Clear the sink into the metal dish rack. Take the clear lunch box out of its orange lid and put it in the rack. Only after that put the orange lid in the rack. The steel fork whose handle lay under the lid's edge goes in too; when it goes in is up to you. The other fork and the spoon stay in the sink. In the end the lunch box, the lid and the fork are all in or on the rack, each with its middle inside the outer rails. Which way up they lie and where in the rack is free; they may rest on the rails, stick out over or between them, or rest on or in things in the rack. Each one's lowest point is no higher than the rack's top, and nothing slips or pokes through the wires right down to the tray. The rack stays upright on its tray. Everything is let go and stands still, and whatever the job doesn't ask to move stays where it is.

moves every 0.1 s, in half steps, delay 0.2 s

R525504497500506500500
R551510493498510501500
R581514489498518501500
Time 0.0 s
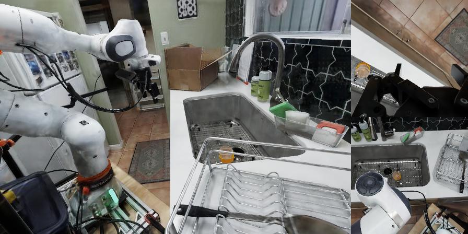C526 R461571443504598517435490575089e375497347

R601516487497522502500
R610514486494524502500
R614512488492526503500
R617512488492528503500
R617512488492530503500
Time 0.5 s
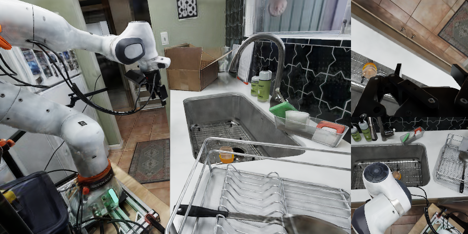C526 R472574442504598518442488581089e380492353

R593510490492524503500
R595510489492524503500
R600508488491526501500
R608508487493530500500
R591506487493524500500
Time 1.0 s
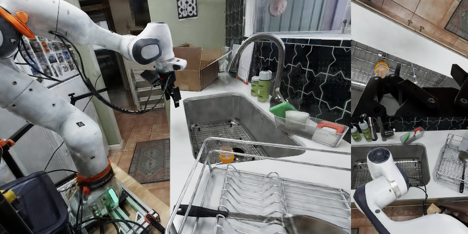C526 R487577440504599515454488588089e389487362

R592512488494526502500
R597516488492528503500
R607518485492532503500
R590514488493526500500
R592522488491526501500
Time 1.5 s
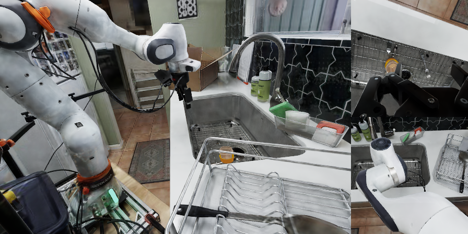C526 R503580438504599513469489595089e400484372

R593528490492528503500
R601534487492532503500
R585528489494526502500
R585538489494528502500
R585544491494530502500
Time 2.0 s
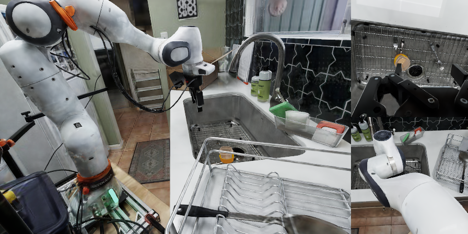C526 R517585436504599509485491599089e412484380

R589552491494532502500
R574542494495526503500
R570552495495526503500
R568558496497528502500
R571568496497532502500
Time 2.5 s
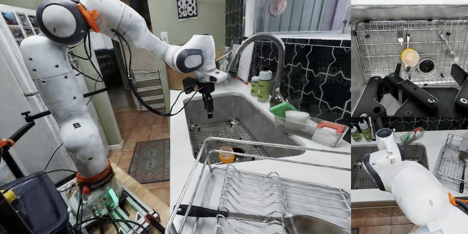C526 R528593435504600506500494600089e423486387

R558554498500526503500
R553562499500526503500
R552568500500528503500
R552578500500530503500
R544564500500526503500
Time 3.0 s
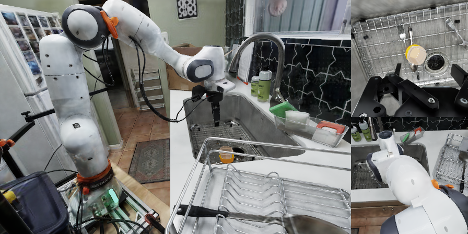C526 R537606433503600502515497599089e434490394

R540570501500524503500
R538574502500526503500
R536580502500526503500
R533568501500522503500
R530562501501520502500
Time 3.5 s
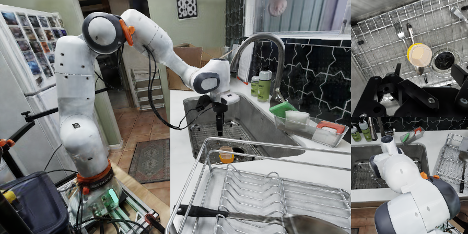C526 R542620433501600501529499596089e443495399

R526552501500516500500
R523544501502514499500
R521538502502512499500
R520530503503510500500
R518524502503510500500
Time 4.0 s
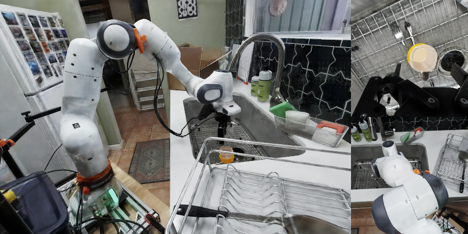C526 R544630432500600499536501593089e449500403

R518520502503508500500
R517518503503508500500
R517518503503508500500
R517520503503508500500
R515514504502508499500
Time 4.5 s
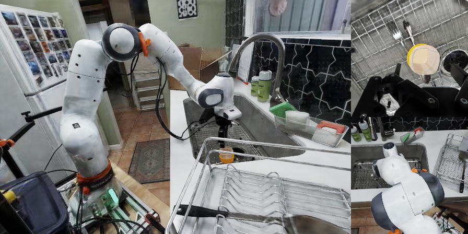C526 R545636432500600499539501592089e452503405

R514510502502508499500
R512504504503506500500
R511500505
R511498505
R511498505
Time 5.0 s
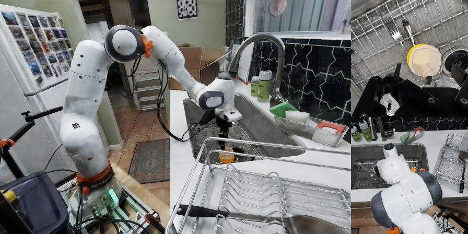C526 R546638432500600499540501591089e454504405

R510500503
R504502502
hold
hold
R497498502
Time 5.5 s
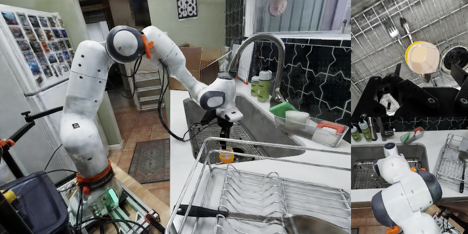C526 R548638432501600500542500591089e454505405

R496498501
R497496500
R496498498
R497498500
hold
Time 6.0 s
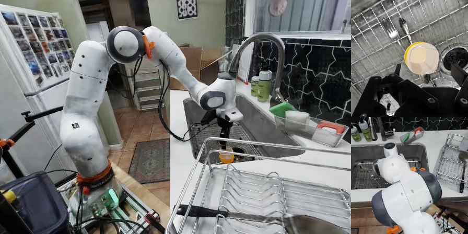C526 R548638433500600500542500591089e455505405

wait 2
R500516500
R502536499
R502536499
R504546499
R511546502
R514544502
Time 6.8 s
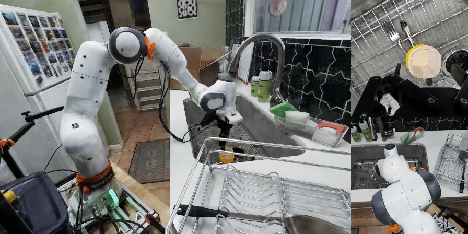C526 R546641433498600500543501590089e456506406

R517540503
R516532501501498494500
R516528501501498494500
R516526501501498494500
R516526501501498494500
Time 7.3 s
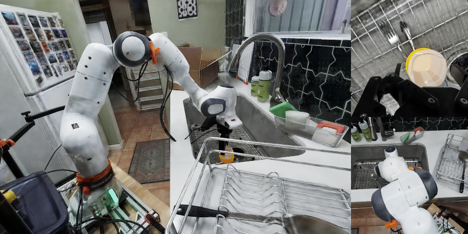C526 R546647433497600500543501590089e458509407

R516526501501498494500
R516524501501496494500
R514520502501496494500
R514514502501496494500
R513510501501496494500
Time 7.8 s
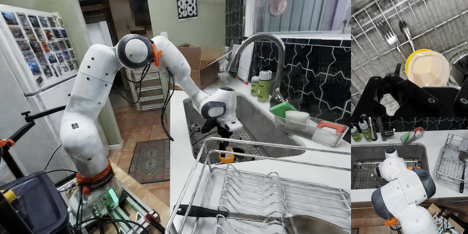C526 R546651433497600499544502590089e460511408

R513508501501498494500
R513506501501498494500
R513506501501498494500
R510506500501498494500
R506506498
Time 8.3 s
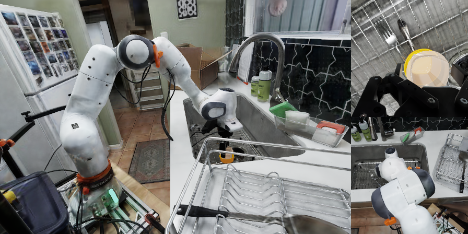C526 R547652433498600499544501590089e460512408

R502504499
hold
hold
hold
R497498500
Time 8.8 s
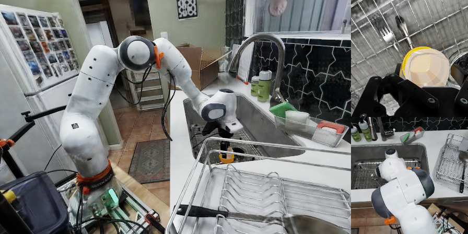C526 R548653433500600500543500590089e461513409

R497498500
R497498500
R497498500
R497498500
R497498500
R497498500
R497498500
R497498500
R497498500
R497498500
R497498500
R497498500
R497498500500500500460
R497498500500500500460
R499498498500500500460
R500498500500500500460
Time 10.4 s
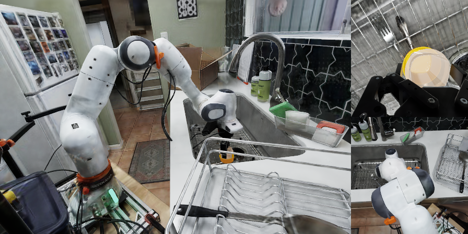C526 R548653433500600500543500590082e461513409

R500500500500500500460
R500500500500498500460
R500478500500498500460
R500454500
R499416498
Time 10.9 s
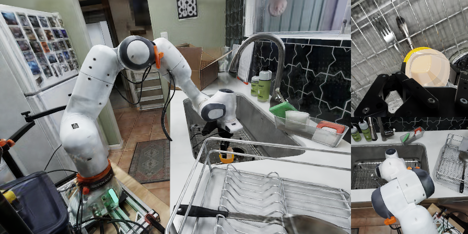C526 R548652433500600500543500591074e460512408

R495384496
R493358483498506504490
R492344471496510505490
R495344445495518503490
R499350427493526505490
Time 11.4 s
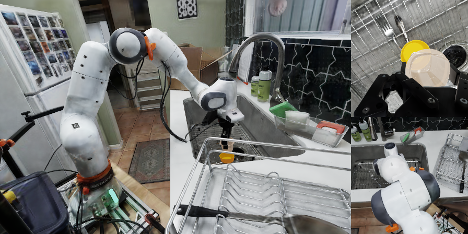C526 R550636434502600502543497590074e454505405

R503368404493532505490
R507380389492536503490
R514394378492538503490
R518400370492540503490
R521402367492542506490
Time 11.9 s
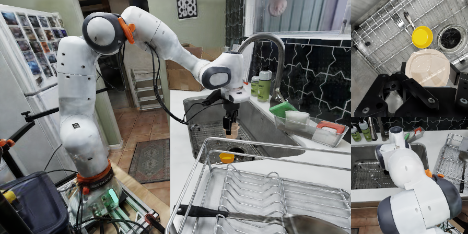C526 R552609421502600504556496583074e444495397

R527400368492542506490
R531396370491542504490
R532396369491542504490
R532396369491544504490
R532396369491544504490
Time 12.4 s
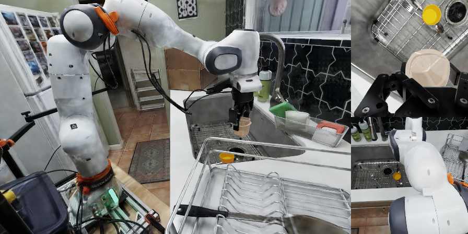C526 R555593400502600504573496569074e439491389

R534396368489542505490
R534396368490540507490
R535398370490540507490
R539400372490538507490
R541414382490534507490
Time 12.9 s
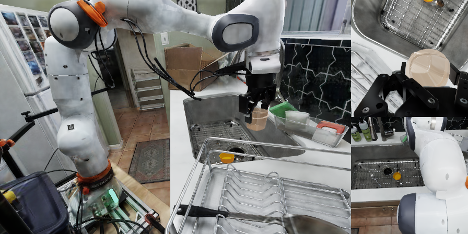C526 R559572375502600504588496548074e439491384

R542426397492530506490
R537456432493522507490
R532480462493516507490
R526496484493510507490
R521504492493508507490
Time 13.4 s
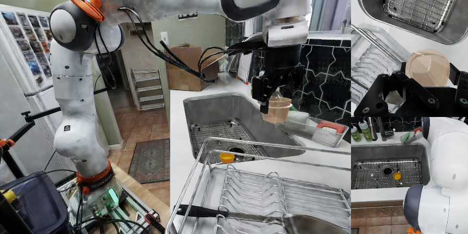C526 R562557356503600503594496534074e443493381

R517502493495508506490
R513500494496508505490
R514496492495508503490
R513492494
R512488496
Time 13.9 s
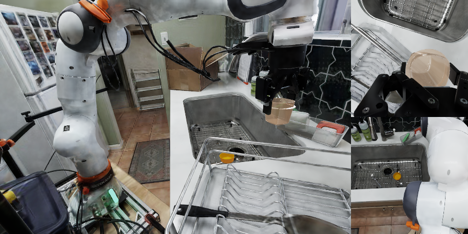C526 R564558355500600501595500531074e447495381

R506488498
R502492499
R498496501
hold
R497502502
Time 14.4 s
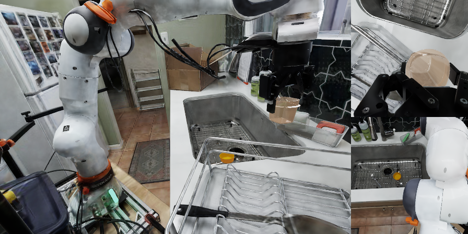C526 R566557354500600499596501529074e449496382

R497502502
R496502501
R496502501
R496502501
R496502501
R496500501
R496500501
R496500501
R496500501
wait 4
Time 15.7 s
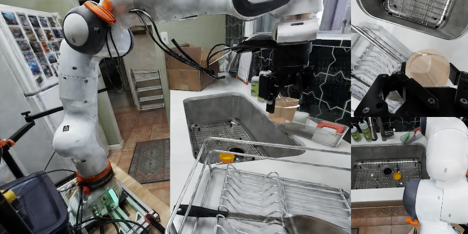C526 R565557355499600500596501529074e449496382

hold
hold
R503502498
R507502475500506497490
R512502455500512497490
R518500426502522496490
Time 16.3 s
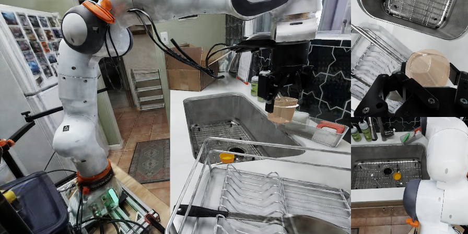C526 R565557355499600500596501529074e449496381

R524502409504530495490
R530502422507528495490
R539504423505532494490
R545506422505536494490
R544506437505530494490
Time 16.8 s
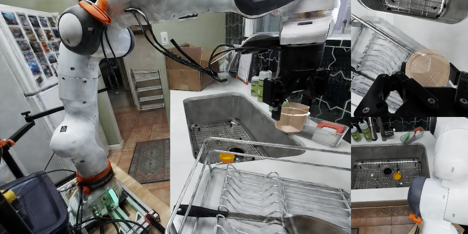C526 R564557342501600501599499516074e450497378

R543518433505532494490
R545528429505534494490
R542526441505528494490
R541544444505530494490
R540558449505532494490
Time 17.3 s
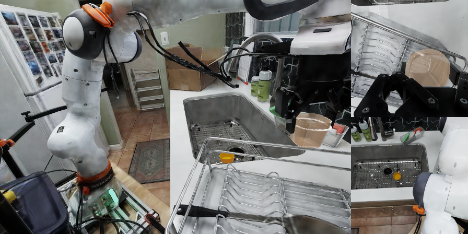C526 R567559329504600503600496494074e454500374

R538558456504530495490
R531574468504526495490
R525584477504522495490
R521586485505520494490
R517580493504514495490
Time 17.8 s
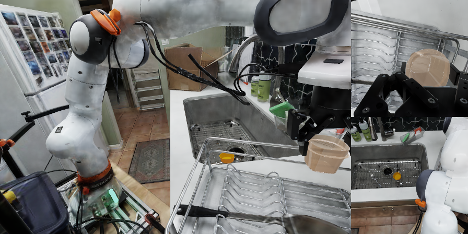C526 R570569320507600504597494477074e459503372

R515566497504508495490
R514554502502504496490
R515542507
R515532507
R516526506
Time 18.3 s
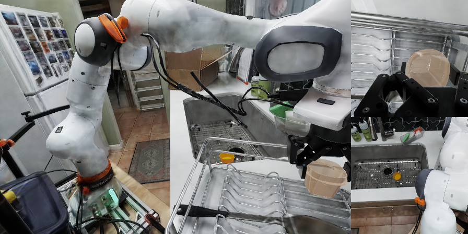C526 R571583318508600504595494470074e460505372

R515524504
R517524503
R517524503
R517524503
R517520503
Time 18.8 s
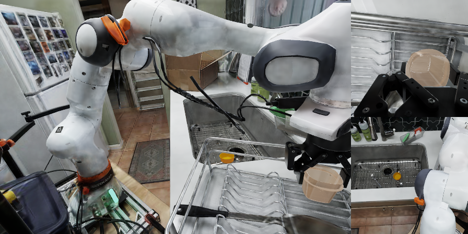C526 R571587318508600504595494470074e461505373

R516514501
R516510501
R516506501
R517506503
R513504501
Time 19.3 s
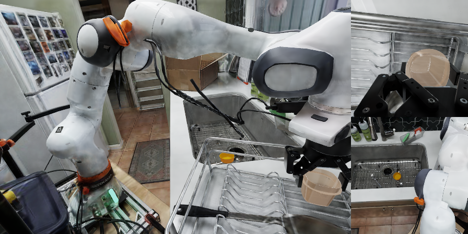C526 R571590319508600504595494469074e461506373

R510504497
R507500495
R504498495
R504496495
R503496498
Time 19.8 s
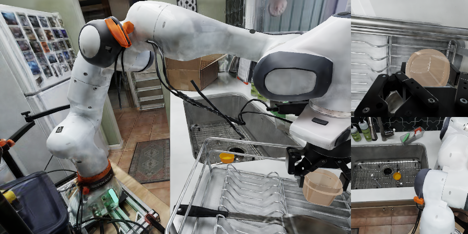C526 R572591319510599505595493469074e462506373

hold
hold
hold
hold
hold
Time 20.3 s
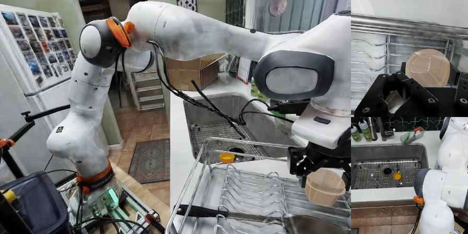C526 R573590319510599505595492470074e462507373

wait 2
R497498500501500502515
R497496500501500502515
R498494501501500502515
R498492501501500502511
R498472501
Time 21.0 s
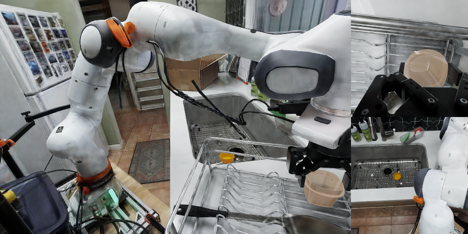C526 R573590319510599505595492470082e462507373

R497452500
R496420501
R495392503
R488376528
R480370551
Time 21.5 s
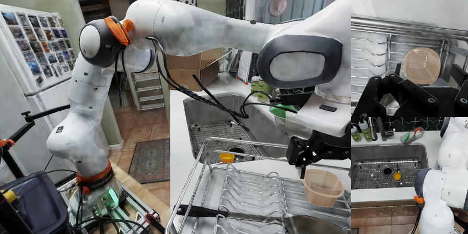C526 R574583319509599505595492471089e462506373

R472402574498496501500
R465436586497490502500
R463466593495484503500
R463490568496488505500
R459502571496486505500
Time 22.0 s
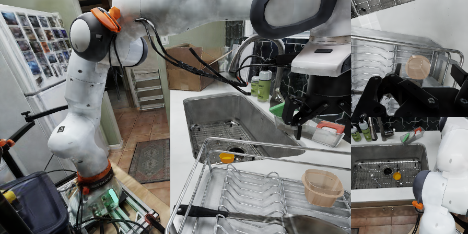C526 R574564328511599507596491475089e457502375

R456506573498482504500
R455506586497478502500
R463504568497482500500
R463506573496478498500
R463510575496474498500
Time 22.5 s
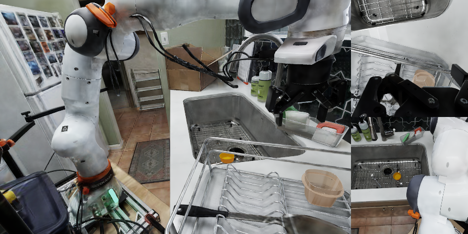C526 R570563344507600506599494487089e452498379

R463516585496468498500
R467514568496476498500
R467520568495474496500
R465526569495470496500
R464532580495466496500
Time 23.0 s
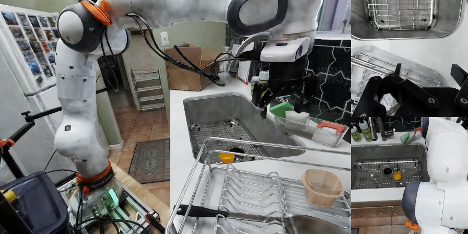C526 R566564359505600507600495501089e446494382

R468526562495474496500
R468532562495472496500
R468538565495468496500
R465546572495464496500
R466556576495462496500
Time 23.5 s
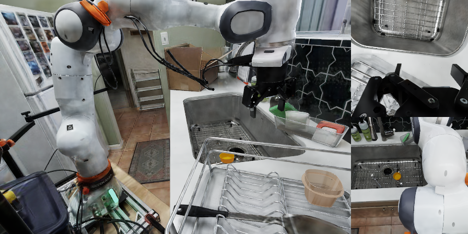C526 R564569371504600506598495517089e443492384

R467562575495460496500
R467564570494460495500
R468566565494460495500
R468566565494460495500
R468566562494460495500
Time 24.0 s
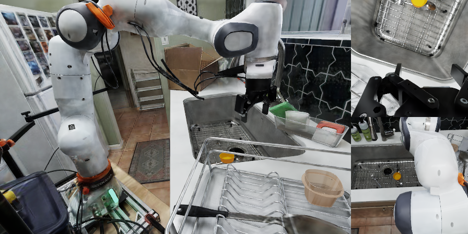C526 R560580386502600506592496539089e441492387

R469566564494460495500
R471568562492460496500
R474572563492460496500
R481554543492470496500
R483556542494472495500
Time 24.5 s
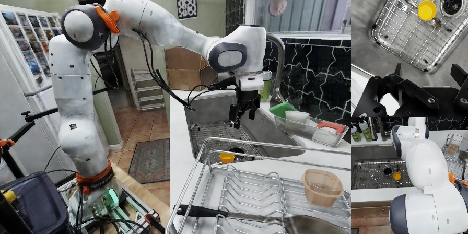C526 R556592399500600506581496558089e441492389

R482558544494470495500
R481566556495466496500
R484554546495472496500
R483556549495472496500
R484560553495470496500
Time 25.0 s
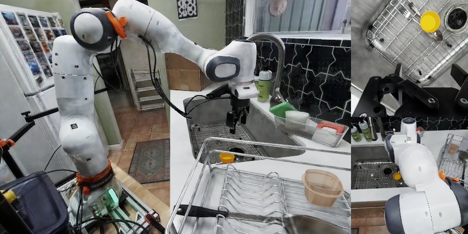C526 R554603408499600504570497571089e443494393

R481566560495466496500
R485554548497472495500
R485558548497474495500
R485562548497472495500
R482570554497470495500
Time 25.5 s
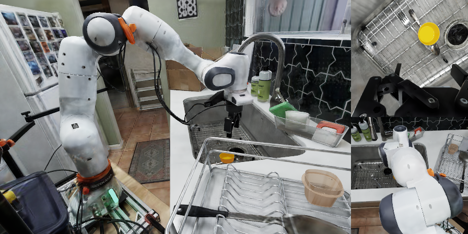C526 R552613418498600503558499581089e446497397

R485556545497476495500
R485566540497478495500
R487572536497478495500
R488578535499478496500
R489566530499482496500
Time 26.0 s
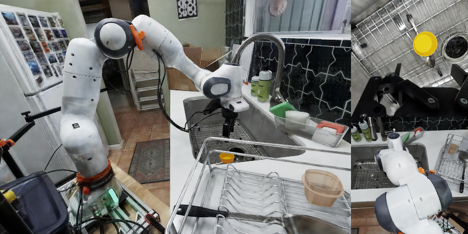C526 R550624426498600501547500588089e450500401

R492560523499488496500
R493552517501492494500
R494544516502494496500
R494538516502494496500
R494532516502496496500
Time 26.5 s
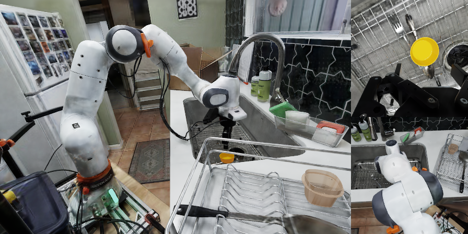C526 R549636429498600499541502591089e454505405

R494526516502496496500
R494522516504496495500
R496520518504496495500
R496520518505496497500
R494520516503496498500
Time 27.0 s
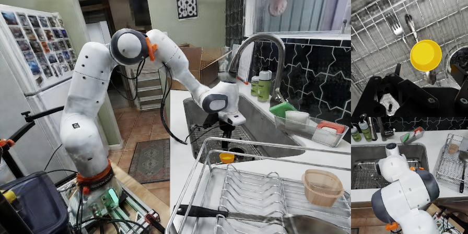C526 R548642429498600498540502591089e457508407

R496514515503496498500
R498508514502496496500
R500502514504496495500
R500500514504496495500
R500500514504496495500
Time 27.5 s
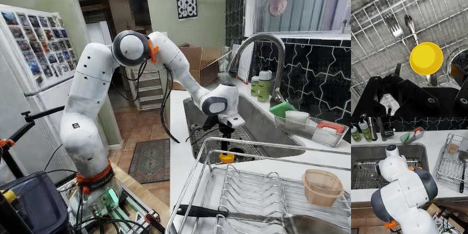C526 R548645430498600498540502591089e458509407

R498500514503496498500
R495500511
R496500505
R497500500
R497500495
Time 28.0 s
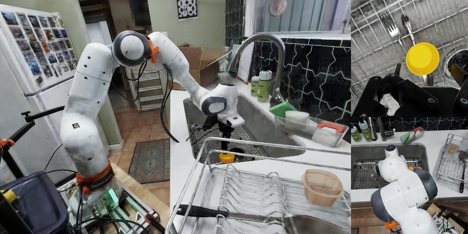C526 R548645432499600499539501592089e458509407

R495500496
R496500498
R496498501
R496498501
R497496500
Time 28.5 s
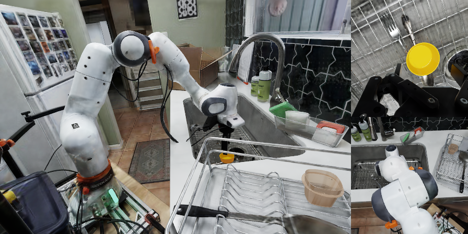C526 R548645431499600500539500592089e458509407

R497496500
R498496501
R498496501
R498496501
R497496500
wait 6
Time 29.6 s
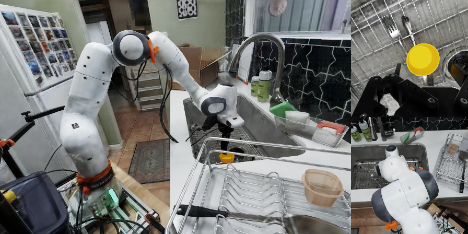C526 R548645431499600500539500592089e458509407

R503520500
R503540500
R503560500
R507576500
R509576499
R512570499
R514548500
R518530502
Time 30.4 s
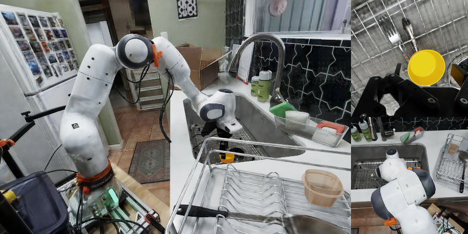C526 R546653431499600500539501592089e460512408

R520516503
R522510504
R521510505
R520510503
R517512503502500499460
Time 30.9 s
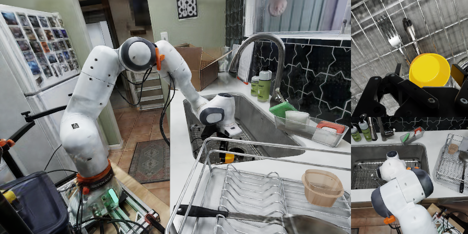C526 R546657431499600499539501592089e462514409

R511514502500500500460
R506512501500500500460
R504506502500500500460
R498506501500500500460
R497506500500500500460
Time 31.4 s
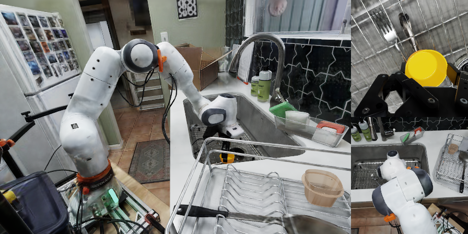C526 R548658431500600500539500592074e463515409

R497484500500500500460
R497462500
R497426500
R495390496
R488356484
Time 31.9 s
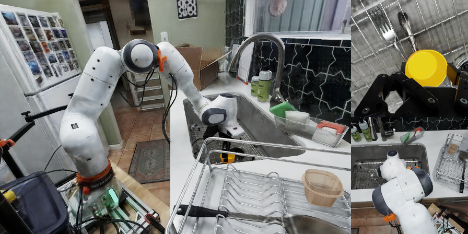C526 R549657432500600501539499592074e462515409

R482334471
R472328451495498503490
R464334435492498503490
R456348414492498503490
R449360401495498503490
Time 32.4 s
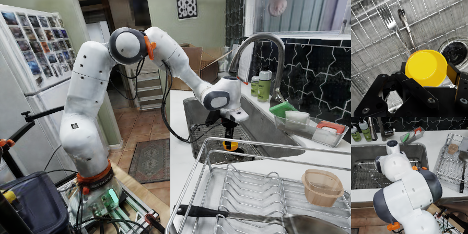C526 R552634430501600503539497592074e455505404

R447372388495498503490
R445380382495498503490
R446384379495498503490
R447384381
R447386383
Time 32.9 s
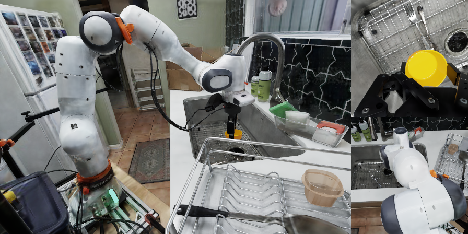C526 R551613416501600502539498592074e445495395

R447386383
R448388385
R449388384
R452388384
R456388386
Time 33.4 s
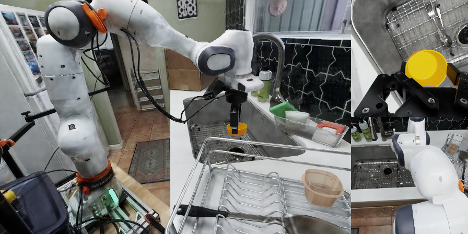C526 R547591393501600502539498592074e433488385

R460388389
R463388389
R466400397495500503490
R469410404495500503490
R472440434493500505490
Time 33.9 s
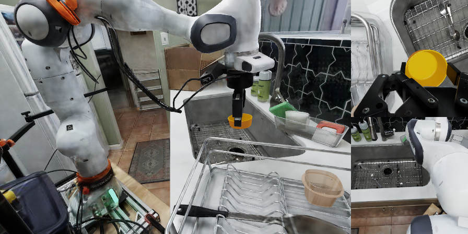C526 R543571373502600502538497592074e424486378

R477466460493500505490
R479486481493500505490
R481494487495500506490
R481496487495500506490
R481496487495500506490
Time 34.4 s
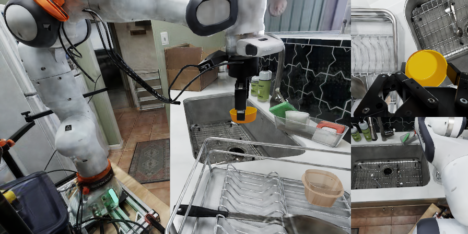C526 R542562365503600503538497592074e422485376

R485494489495502503490
R490494493
R493494497
R494496502
R498498504
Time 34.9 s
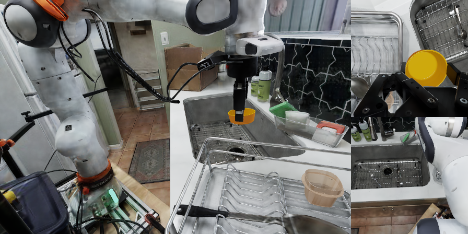C526 R540562363500600500537500593074e422485376

R498500504
hold
hold
hold
hold
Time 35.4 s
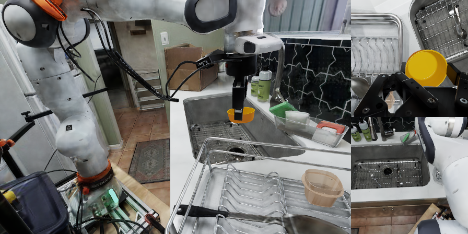C526 R540561363500600500539500592074e421485376

hold
hold
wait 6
R500500476
R496500449
R493500424
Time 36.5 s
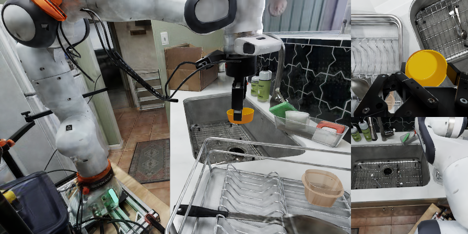C526 R539562363500600500539500592074e421485376

R490500407
R492500405
R493502404500494500490
R494506406500494500490
R498508404500494500490
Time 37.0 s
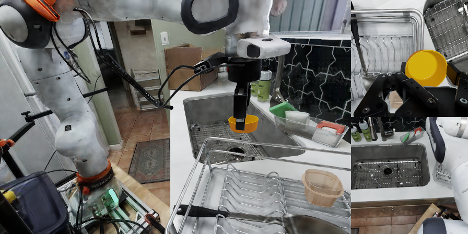C526 R537562351500600500541500591074e421485374

R505508428500494500490
R509526433499494498490
R514542434499494498490
R514560426
R514552444
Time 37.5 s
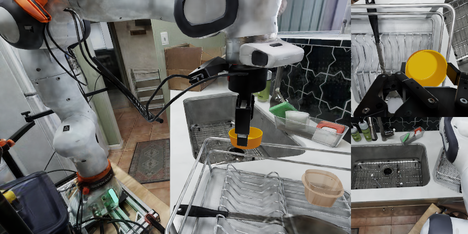C526 R533563335499600500540500592074e421485372

R515564460
R520576476505496497490
R519588482505496497490
R517574483505496497490
R517570486
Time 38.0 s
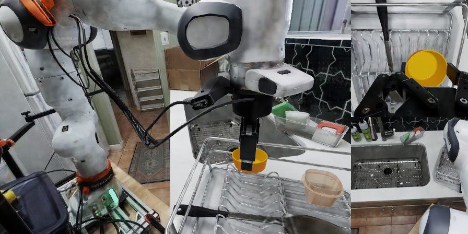C526 R533574327498600498539502592074e425486372

R517562490504498495490
R517558493504498495490
R514552492504498495490
R516542491
R516536491504498495490
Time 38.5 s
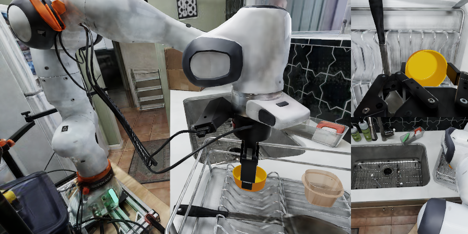C526 R533585326498600499539502592074e429487373

R516530491504498495490
R516528491
R515528490
R515528490
R515528490
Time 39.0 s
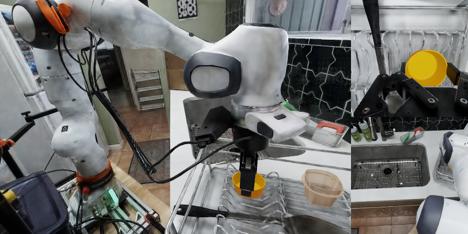C526 R533591326498600499539502592074e431488374

R515522490
R516516491
R513512491
R513510491
R513510491
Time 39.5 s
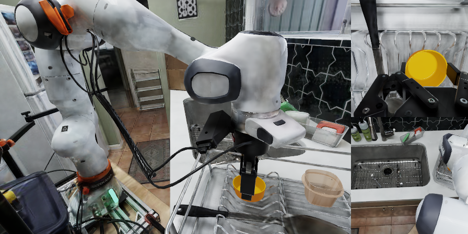C526 R533593326499600499539502592074e432488374

R513510491
R511510492
R508506494
R506502498
R504500499
hold
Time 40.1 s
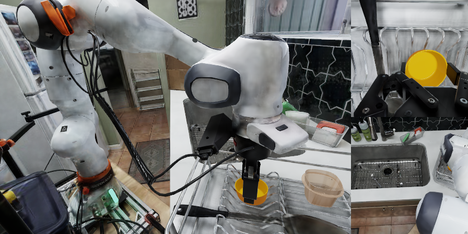C526 R534595325501600500538499592074e433488374

hold
hold
R503498500498500501515
R503496500498500501515
R503494500498500501515
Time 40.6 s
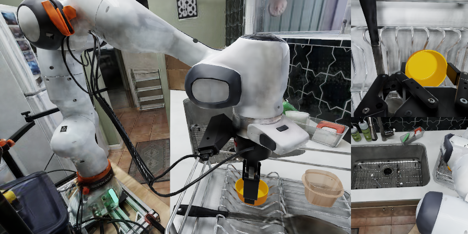C526 R535595325501600500538499593074e433488374

R501490502498500501510
R497468500
R494446499
R491412501
R488384501
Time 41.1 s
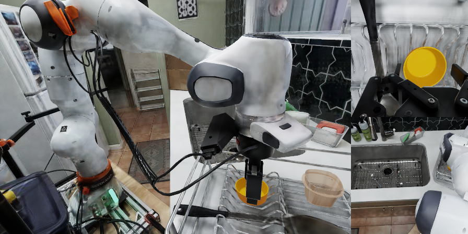C526 R536594325501600500537500593089e434489374

R484360512
R481346526
R482372550498502501500
R482402572497500502500
R483434583497498502500
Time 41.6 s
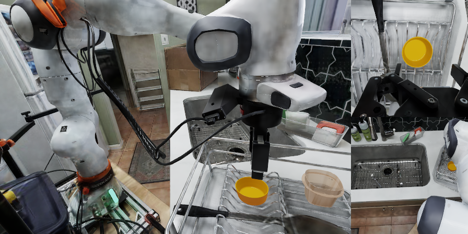C526 R538577326501600501536499593089e430487373

R485462589495496503500
R483478590495496503500
R482488592495496503500
R479494564495498503500
R475498565495498503500
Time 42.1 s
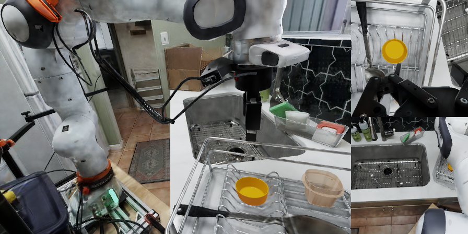C526 R539564342501600502532498595089e424486374

R474500570497496502500
R475500582496496501500
R474500563
R475506565496496501460
R474512567496496501460
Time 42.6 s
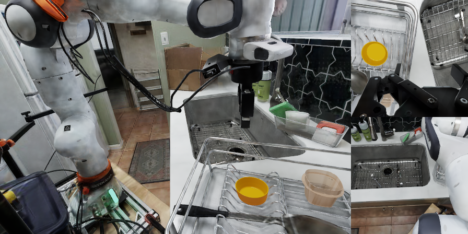C526 R541564358500600502527498596089e423485376

R477520578496494501460
R478516559496496498460
R482524557495496496460
R485534558497496495465
R486544566497494495475
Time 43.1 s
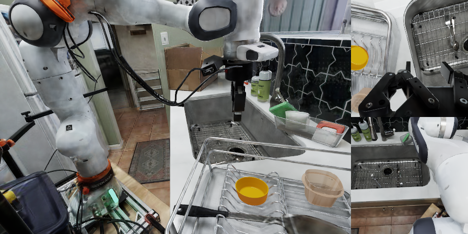C526 R540567372498600502521499598054e423485378

R485534552497496495484
R489544550497496495493
R490552549497496495500
R492566555498494497500
R491554543
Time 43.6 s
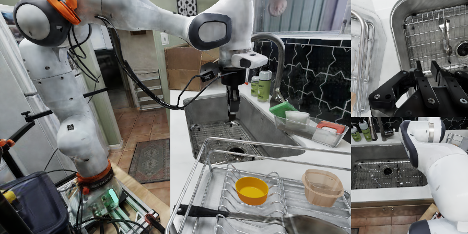C526 R540573383499600501515499599024e423485379

R493560542498498497500
R494564543498496497500
R493574549499496496500
R492558540
R492562540500496497500
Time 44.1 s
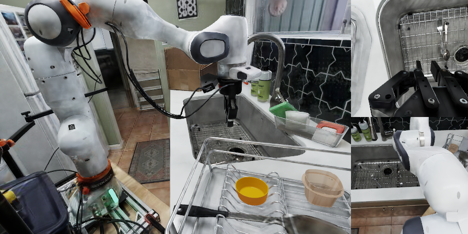C526 R540583391498600500510500600024e426486382

R493564542500496497500
R493572549502494496500
R493556539502494496500
R492560540502492496500
R493564542502492496500
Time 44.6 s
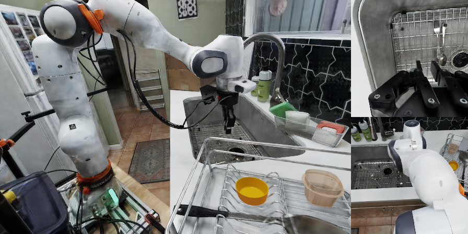C526 R541597399498600499505501600024e431488386

R493572549502490496500
R492556537500492497500
R493558539500492497500
R496562542500492497500
R496570547502490496500
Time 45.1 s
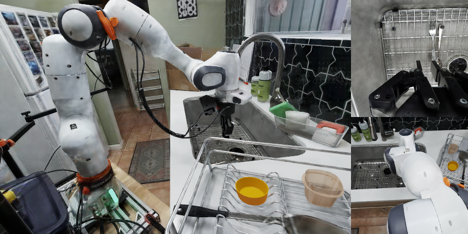C526 R541609406498600500501500600024e436490390

R495554538500492497500
R494558536500492497500
R497562537500492497500
R499570540501490494500
R500552532501492494500
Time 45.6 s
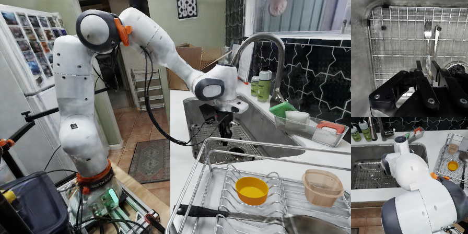C526 R541621414498600499496500600024e443494394

R500558527499494496500
R500564524500494497500
R501568526500494497500
R503556522499494496500
R507550517
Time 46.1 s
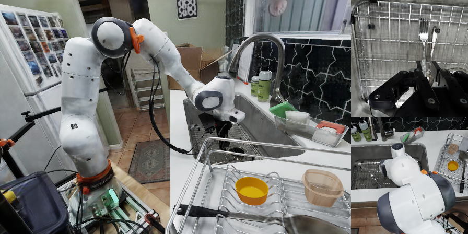C526 R540636420498600500491500600024e449499399

R508540511
R507534510
R506526508
R506520505
R506514505
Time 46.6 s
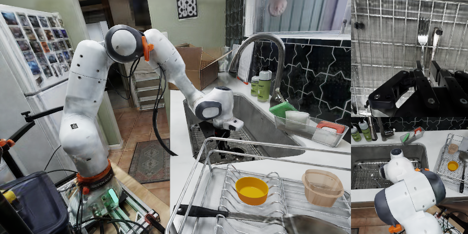C526 R540647422498600499490501599024e455505403

R506510505
R506508505
R506508505
R505508504
R505504504
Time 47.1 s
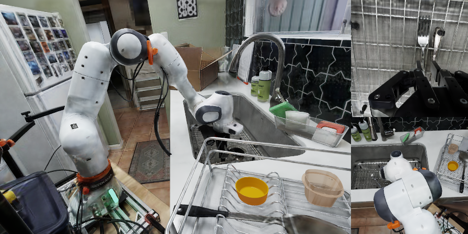C526 R540651422498600499490501599024e457507405

R504498502
R506492501
R506488501
R506486501
R506486501
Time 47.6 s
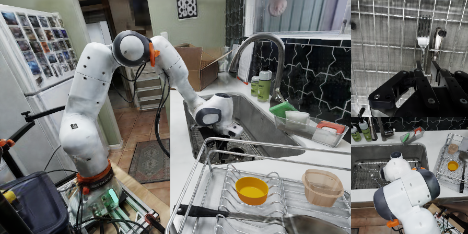C526 R540654423498600499490501599024e459509405

R503488500
R500488500
R497490500
R494490499
R494494499
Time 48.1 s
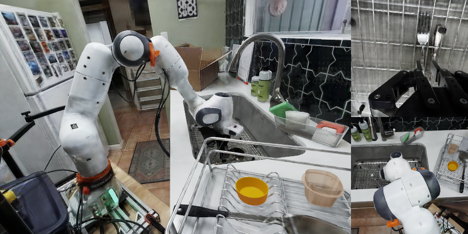C526 R542653423500600499489501599024e458509405

R492496499
R490500497
R490500497
R493500497
hold
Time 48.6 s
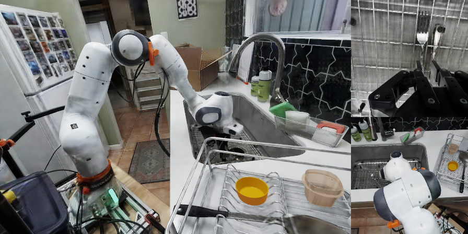C526 R542652423500600500489500599024e458508405

hold
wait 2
R502522499
R502544499
R503556498
R504566499
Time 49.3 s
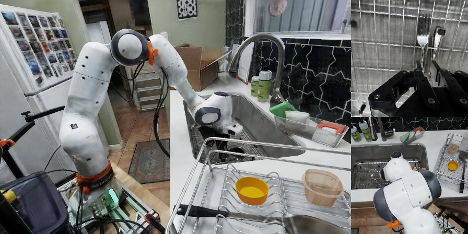C526 R541652423500600500489500599024e458508405

R507554503
R510540503
R513524505
R515514507
R515512507
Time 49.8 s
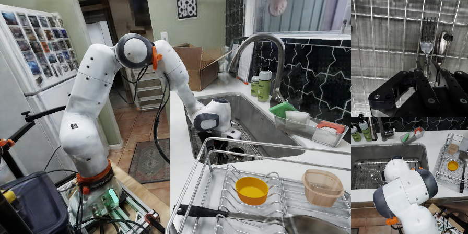C526 R539660422500600499489501599024e460511406

R515512507
R513512505
R512512504
R508510501503502500476
R506508501501500502476
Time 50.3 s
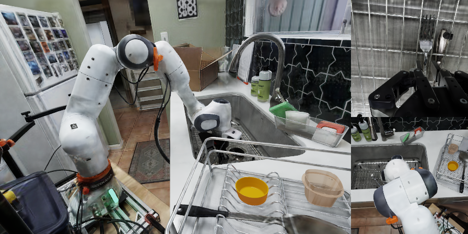C526 R540660422500600499489501599024e461512406

R500506500500500500478
R497506500500500500487
R496504498498500501495
R495504496498500501495
R495482496498500501495
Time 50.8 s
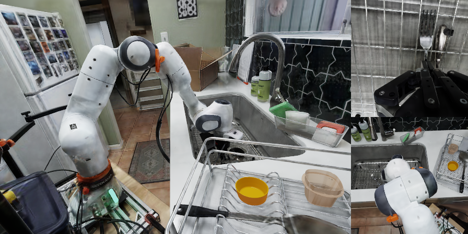C526 R541661423500600500489500599005e462513406

R495460496
R495422496
R495382496
R493342490498510501495
R488318484498520501495
R481354484497518502495
R473358473497528502495
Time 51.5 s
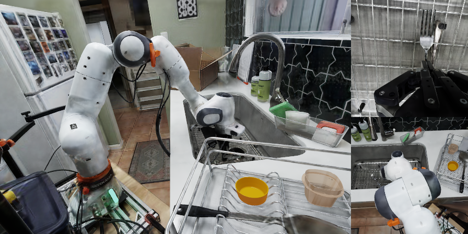C526 R544650423501600501491499600005e458508404

R468360462495538503495
R469354446495548503495
R472346436495552503495
R471348425497554502495
R472356419497556502495
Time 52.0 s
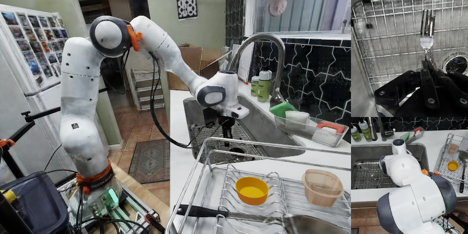C526 R545629419501600502508498600005e448498399

R473368414497556502495
R473378411497558502495
R478384407495558503495
R482386405496558505495
R485384403496558505495
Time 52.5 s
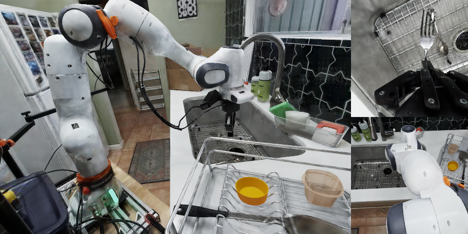C526 R546604404501600502543498590005e436490389

R487384402497558502495
R486382397497558502495
R486380394495558503495
R485376393496556505495
R487374392496556505495
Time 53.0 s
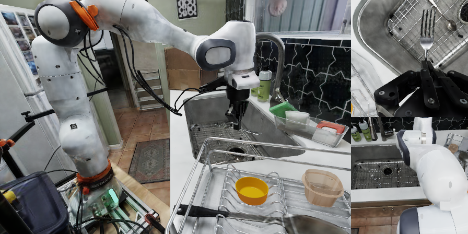C526 R547585386501600502571498570005e430487383

R488384400495548503495
R488394408495542503495
R486426439495530503495
R485454464496520505495
R483476483495512506495
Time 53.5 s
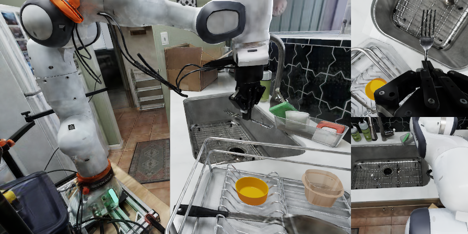C526 R548566368502600502588497548005e428487379

R481486491495510506495
R481488491495508506495
R483488490496508505495
R487488492495506503495
R489490495
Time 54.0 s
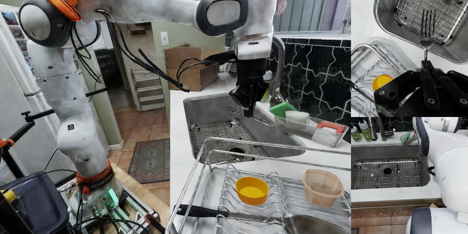C526 R547563366501600501590499543005e428487378

R492492499
R494496502
R497496502
R497498502
hold
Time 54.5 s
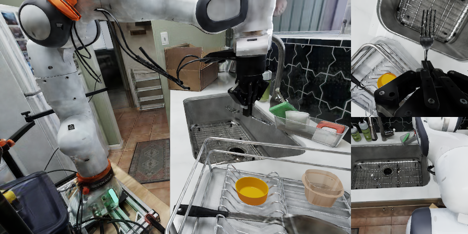C526 R546562365500600499591501541005e428486378

hold
hold
R497504500
R497504500
R497504500
R498504501
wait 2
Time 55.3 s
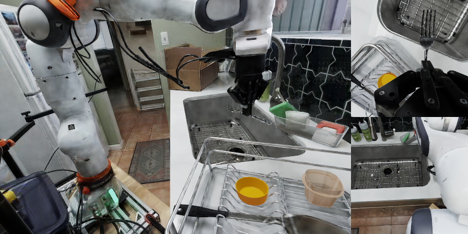C526 R546562365500600499591501541005e427486378

hold
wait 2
R504500475502504499495
R507500451502508499495
R509500423502516499495
R513500407502520499495
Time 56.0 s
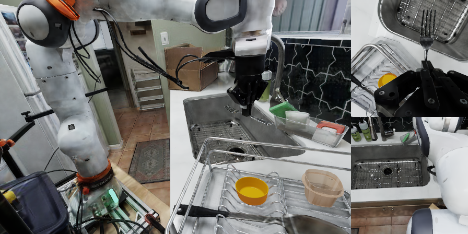C526 R546562364499600500592501540005e427486378

R517502410502520499495
R525502411502522499495
R532502411502524499495
R537502407502528499495
R536502433502522499495
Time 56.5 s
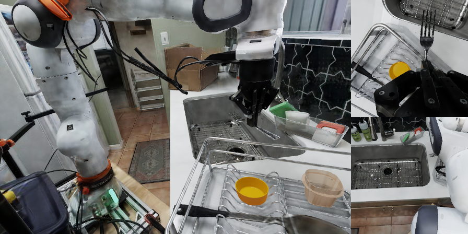C526 R544562349500600499595501530005e427486376

R536502433503524500495
R535500428503526500495
R535500414503530500495
R529500433501522502495
R529500430501524502495
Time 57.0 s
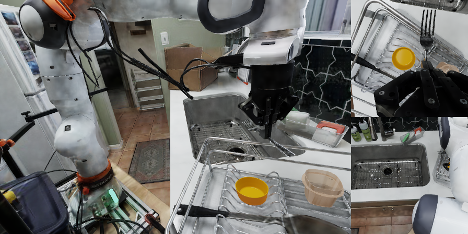C526 R546562335501600499599499516005e432488376

R529500428502526503495
R530500415504530502495
R529502433504522502495
R531506429501522502495
R533510425501522502495
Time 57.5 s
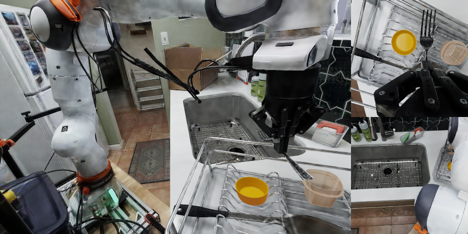C526 R547562319501600499600499499005e440491374

R532512414503526500495
R531530409504526502495
R531548412504526502495
R531562419502524503495
R532578441501518502495
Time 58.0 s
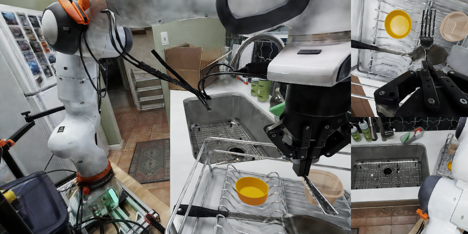C526 R548563304501600499599499485005e447495371

R533590457501510502495
R533594467502506499495
R531574478
R526570484
R523564491503500493495
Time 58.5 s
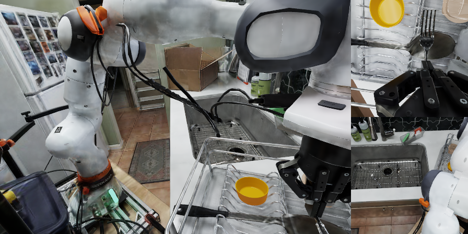C526 R549577295498600499597502476005e455501369

R520560493503500493495
R518556497504500495495
R519548499504498495495
R519542499505498494495
R519538499504498492495
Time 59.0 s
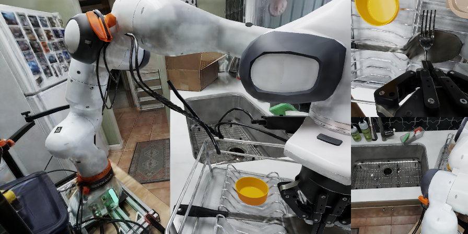C526 R550585294497600498597502475005e458503369

R518536497504498492495
R518536497504498495495
R518536497504498495495
R519534499504496495495
R519530496504498495495
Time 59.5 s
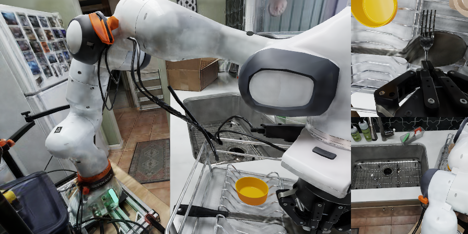C526 R550590294497600498597502475005e459504369

R518524497505498494495
R519520496505498494495
R519516496504498492495
R518516494503496493495
R517516496504496495495
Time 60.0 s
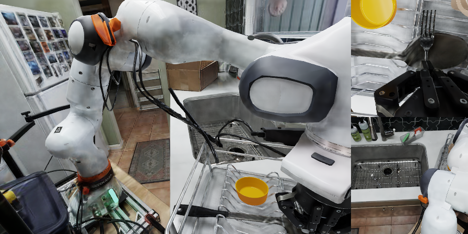C526 R550592294497600499597502474005e459505369

R514514495504498495495
R508510494
R507504495
R504500499
R504498499
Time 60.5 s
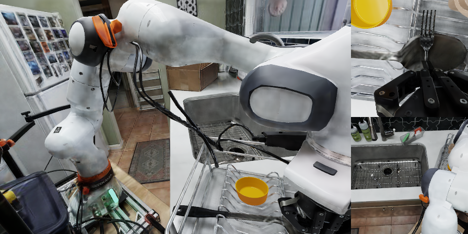C526 R552594294500600500597500475005e460505368

R503498500
hold
hold
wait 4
R499498498500500503525
R499498498500500503525
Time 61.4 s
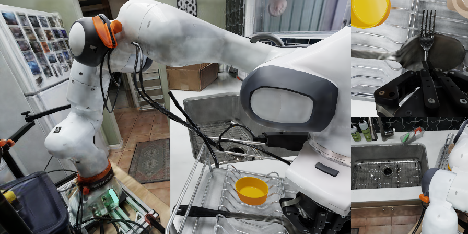C526 R552594294501600500597499476005e460505368

R497494500500500503524
R496492501501500502515
R494474502501500502506
R494454502
R492424503
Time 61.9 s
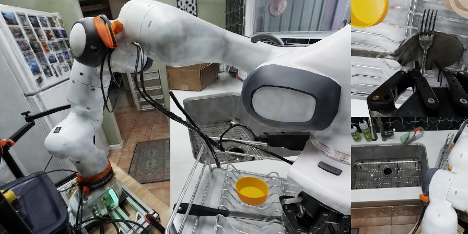C526 R553594293501600500597499476030e460506368

R489398505
R486374505
R483360504
R481364504499504506540
R482376503499504506540
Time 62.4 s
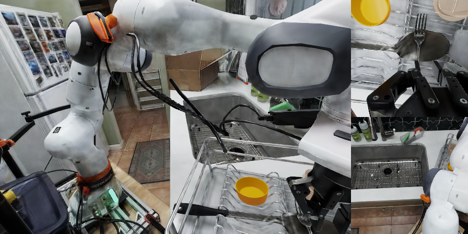C526 R555582293502600501597498477030e459505367

R483420500497504507540
R484458499496504505540
R486488498497504507539
R484498499497504507531
R484500499497504507522
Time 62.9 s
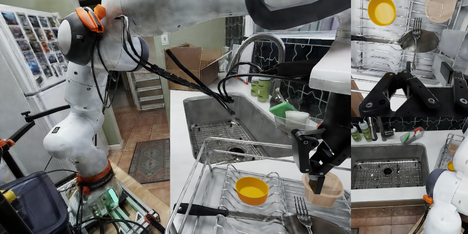C526 R554562294503600501597497478062e457503365

R487500499497504507513
R488498501496504505505
R494498502
R498498504
R499498506
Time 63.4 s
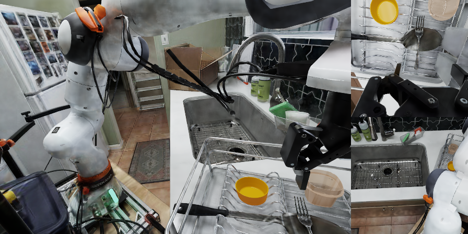C526 R553562293501600501597499476089e457503365

R499498506
R498498504
hold
hold
hold
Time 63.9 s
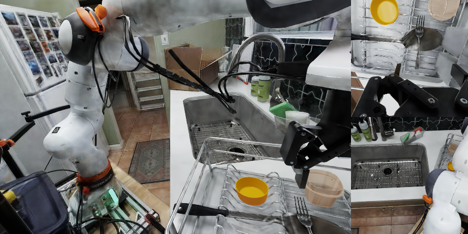C526 R553562294500600499597500476089e457503365

hold
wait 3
R498504501
hold
hold
hold
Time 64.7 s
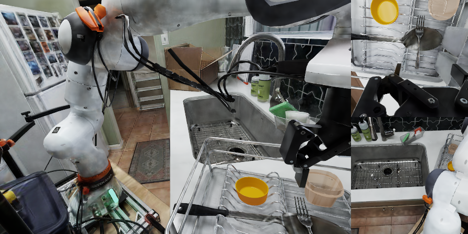C526 R552562294500600499597500476089e457503365

hold
hold
hold
hold
hold
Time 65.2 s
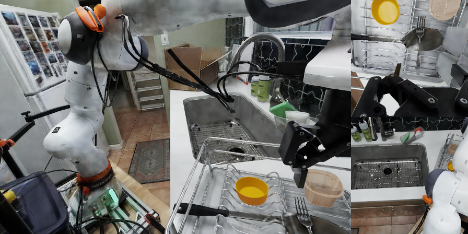C526 R552562294500600500597500475089e457503365

hold
hold
hold
hold
hold
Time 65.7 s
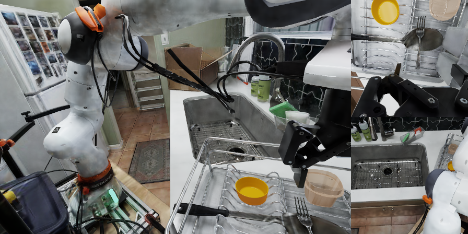C526 R552562294500600500597500475089e457503365

hold
hold
hold
hold
hold
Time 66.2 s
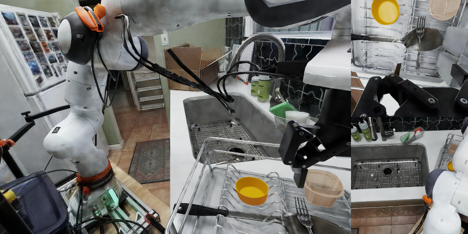C526 R552562294500600500597500475089e457503365

done
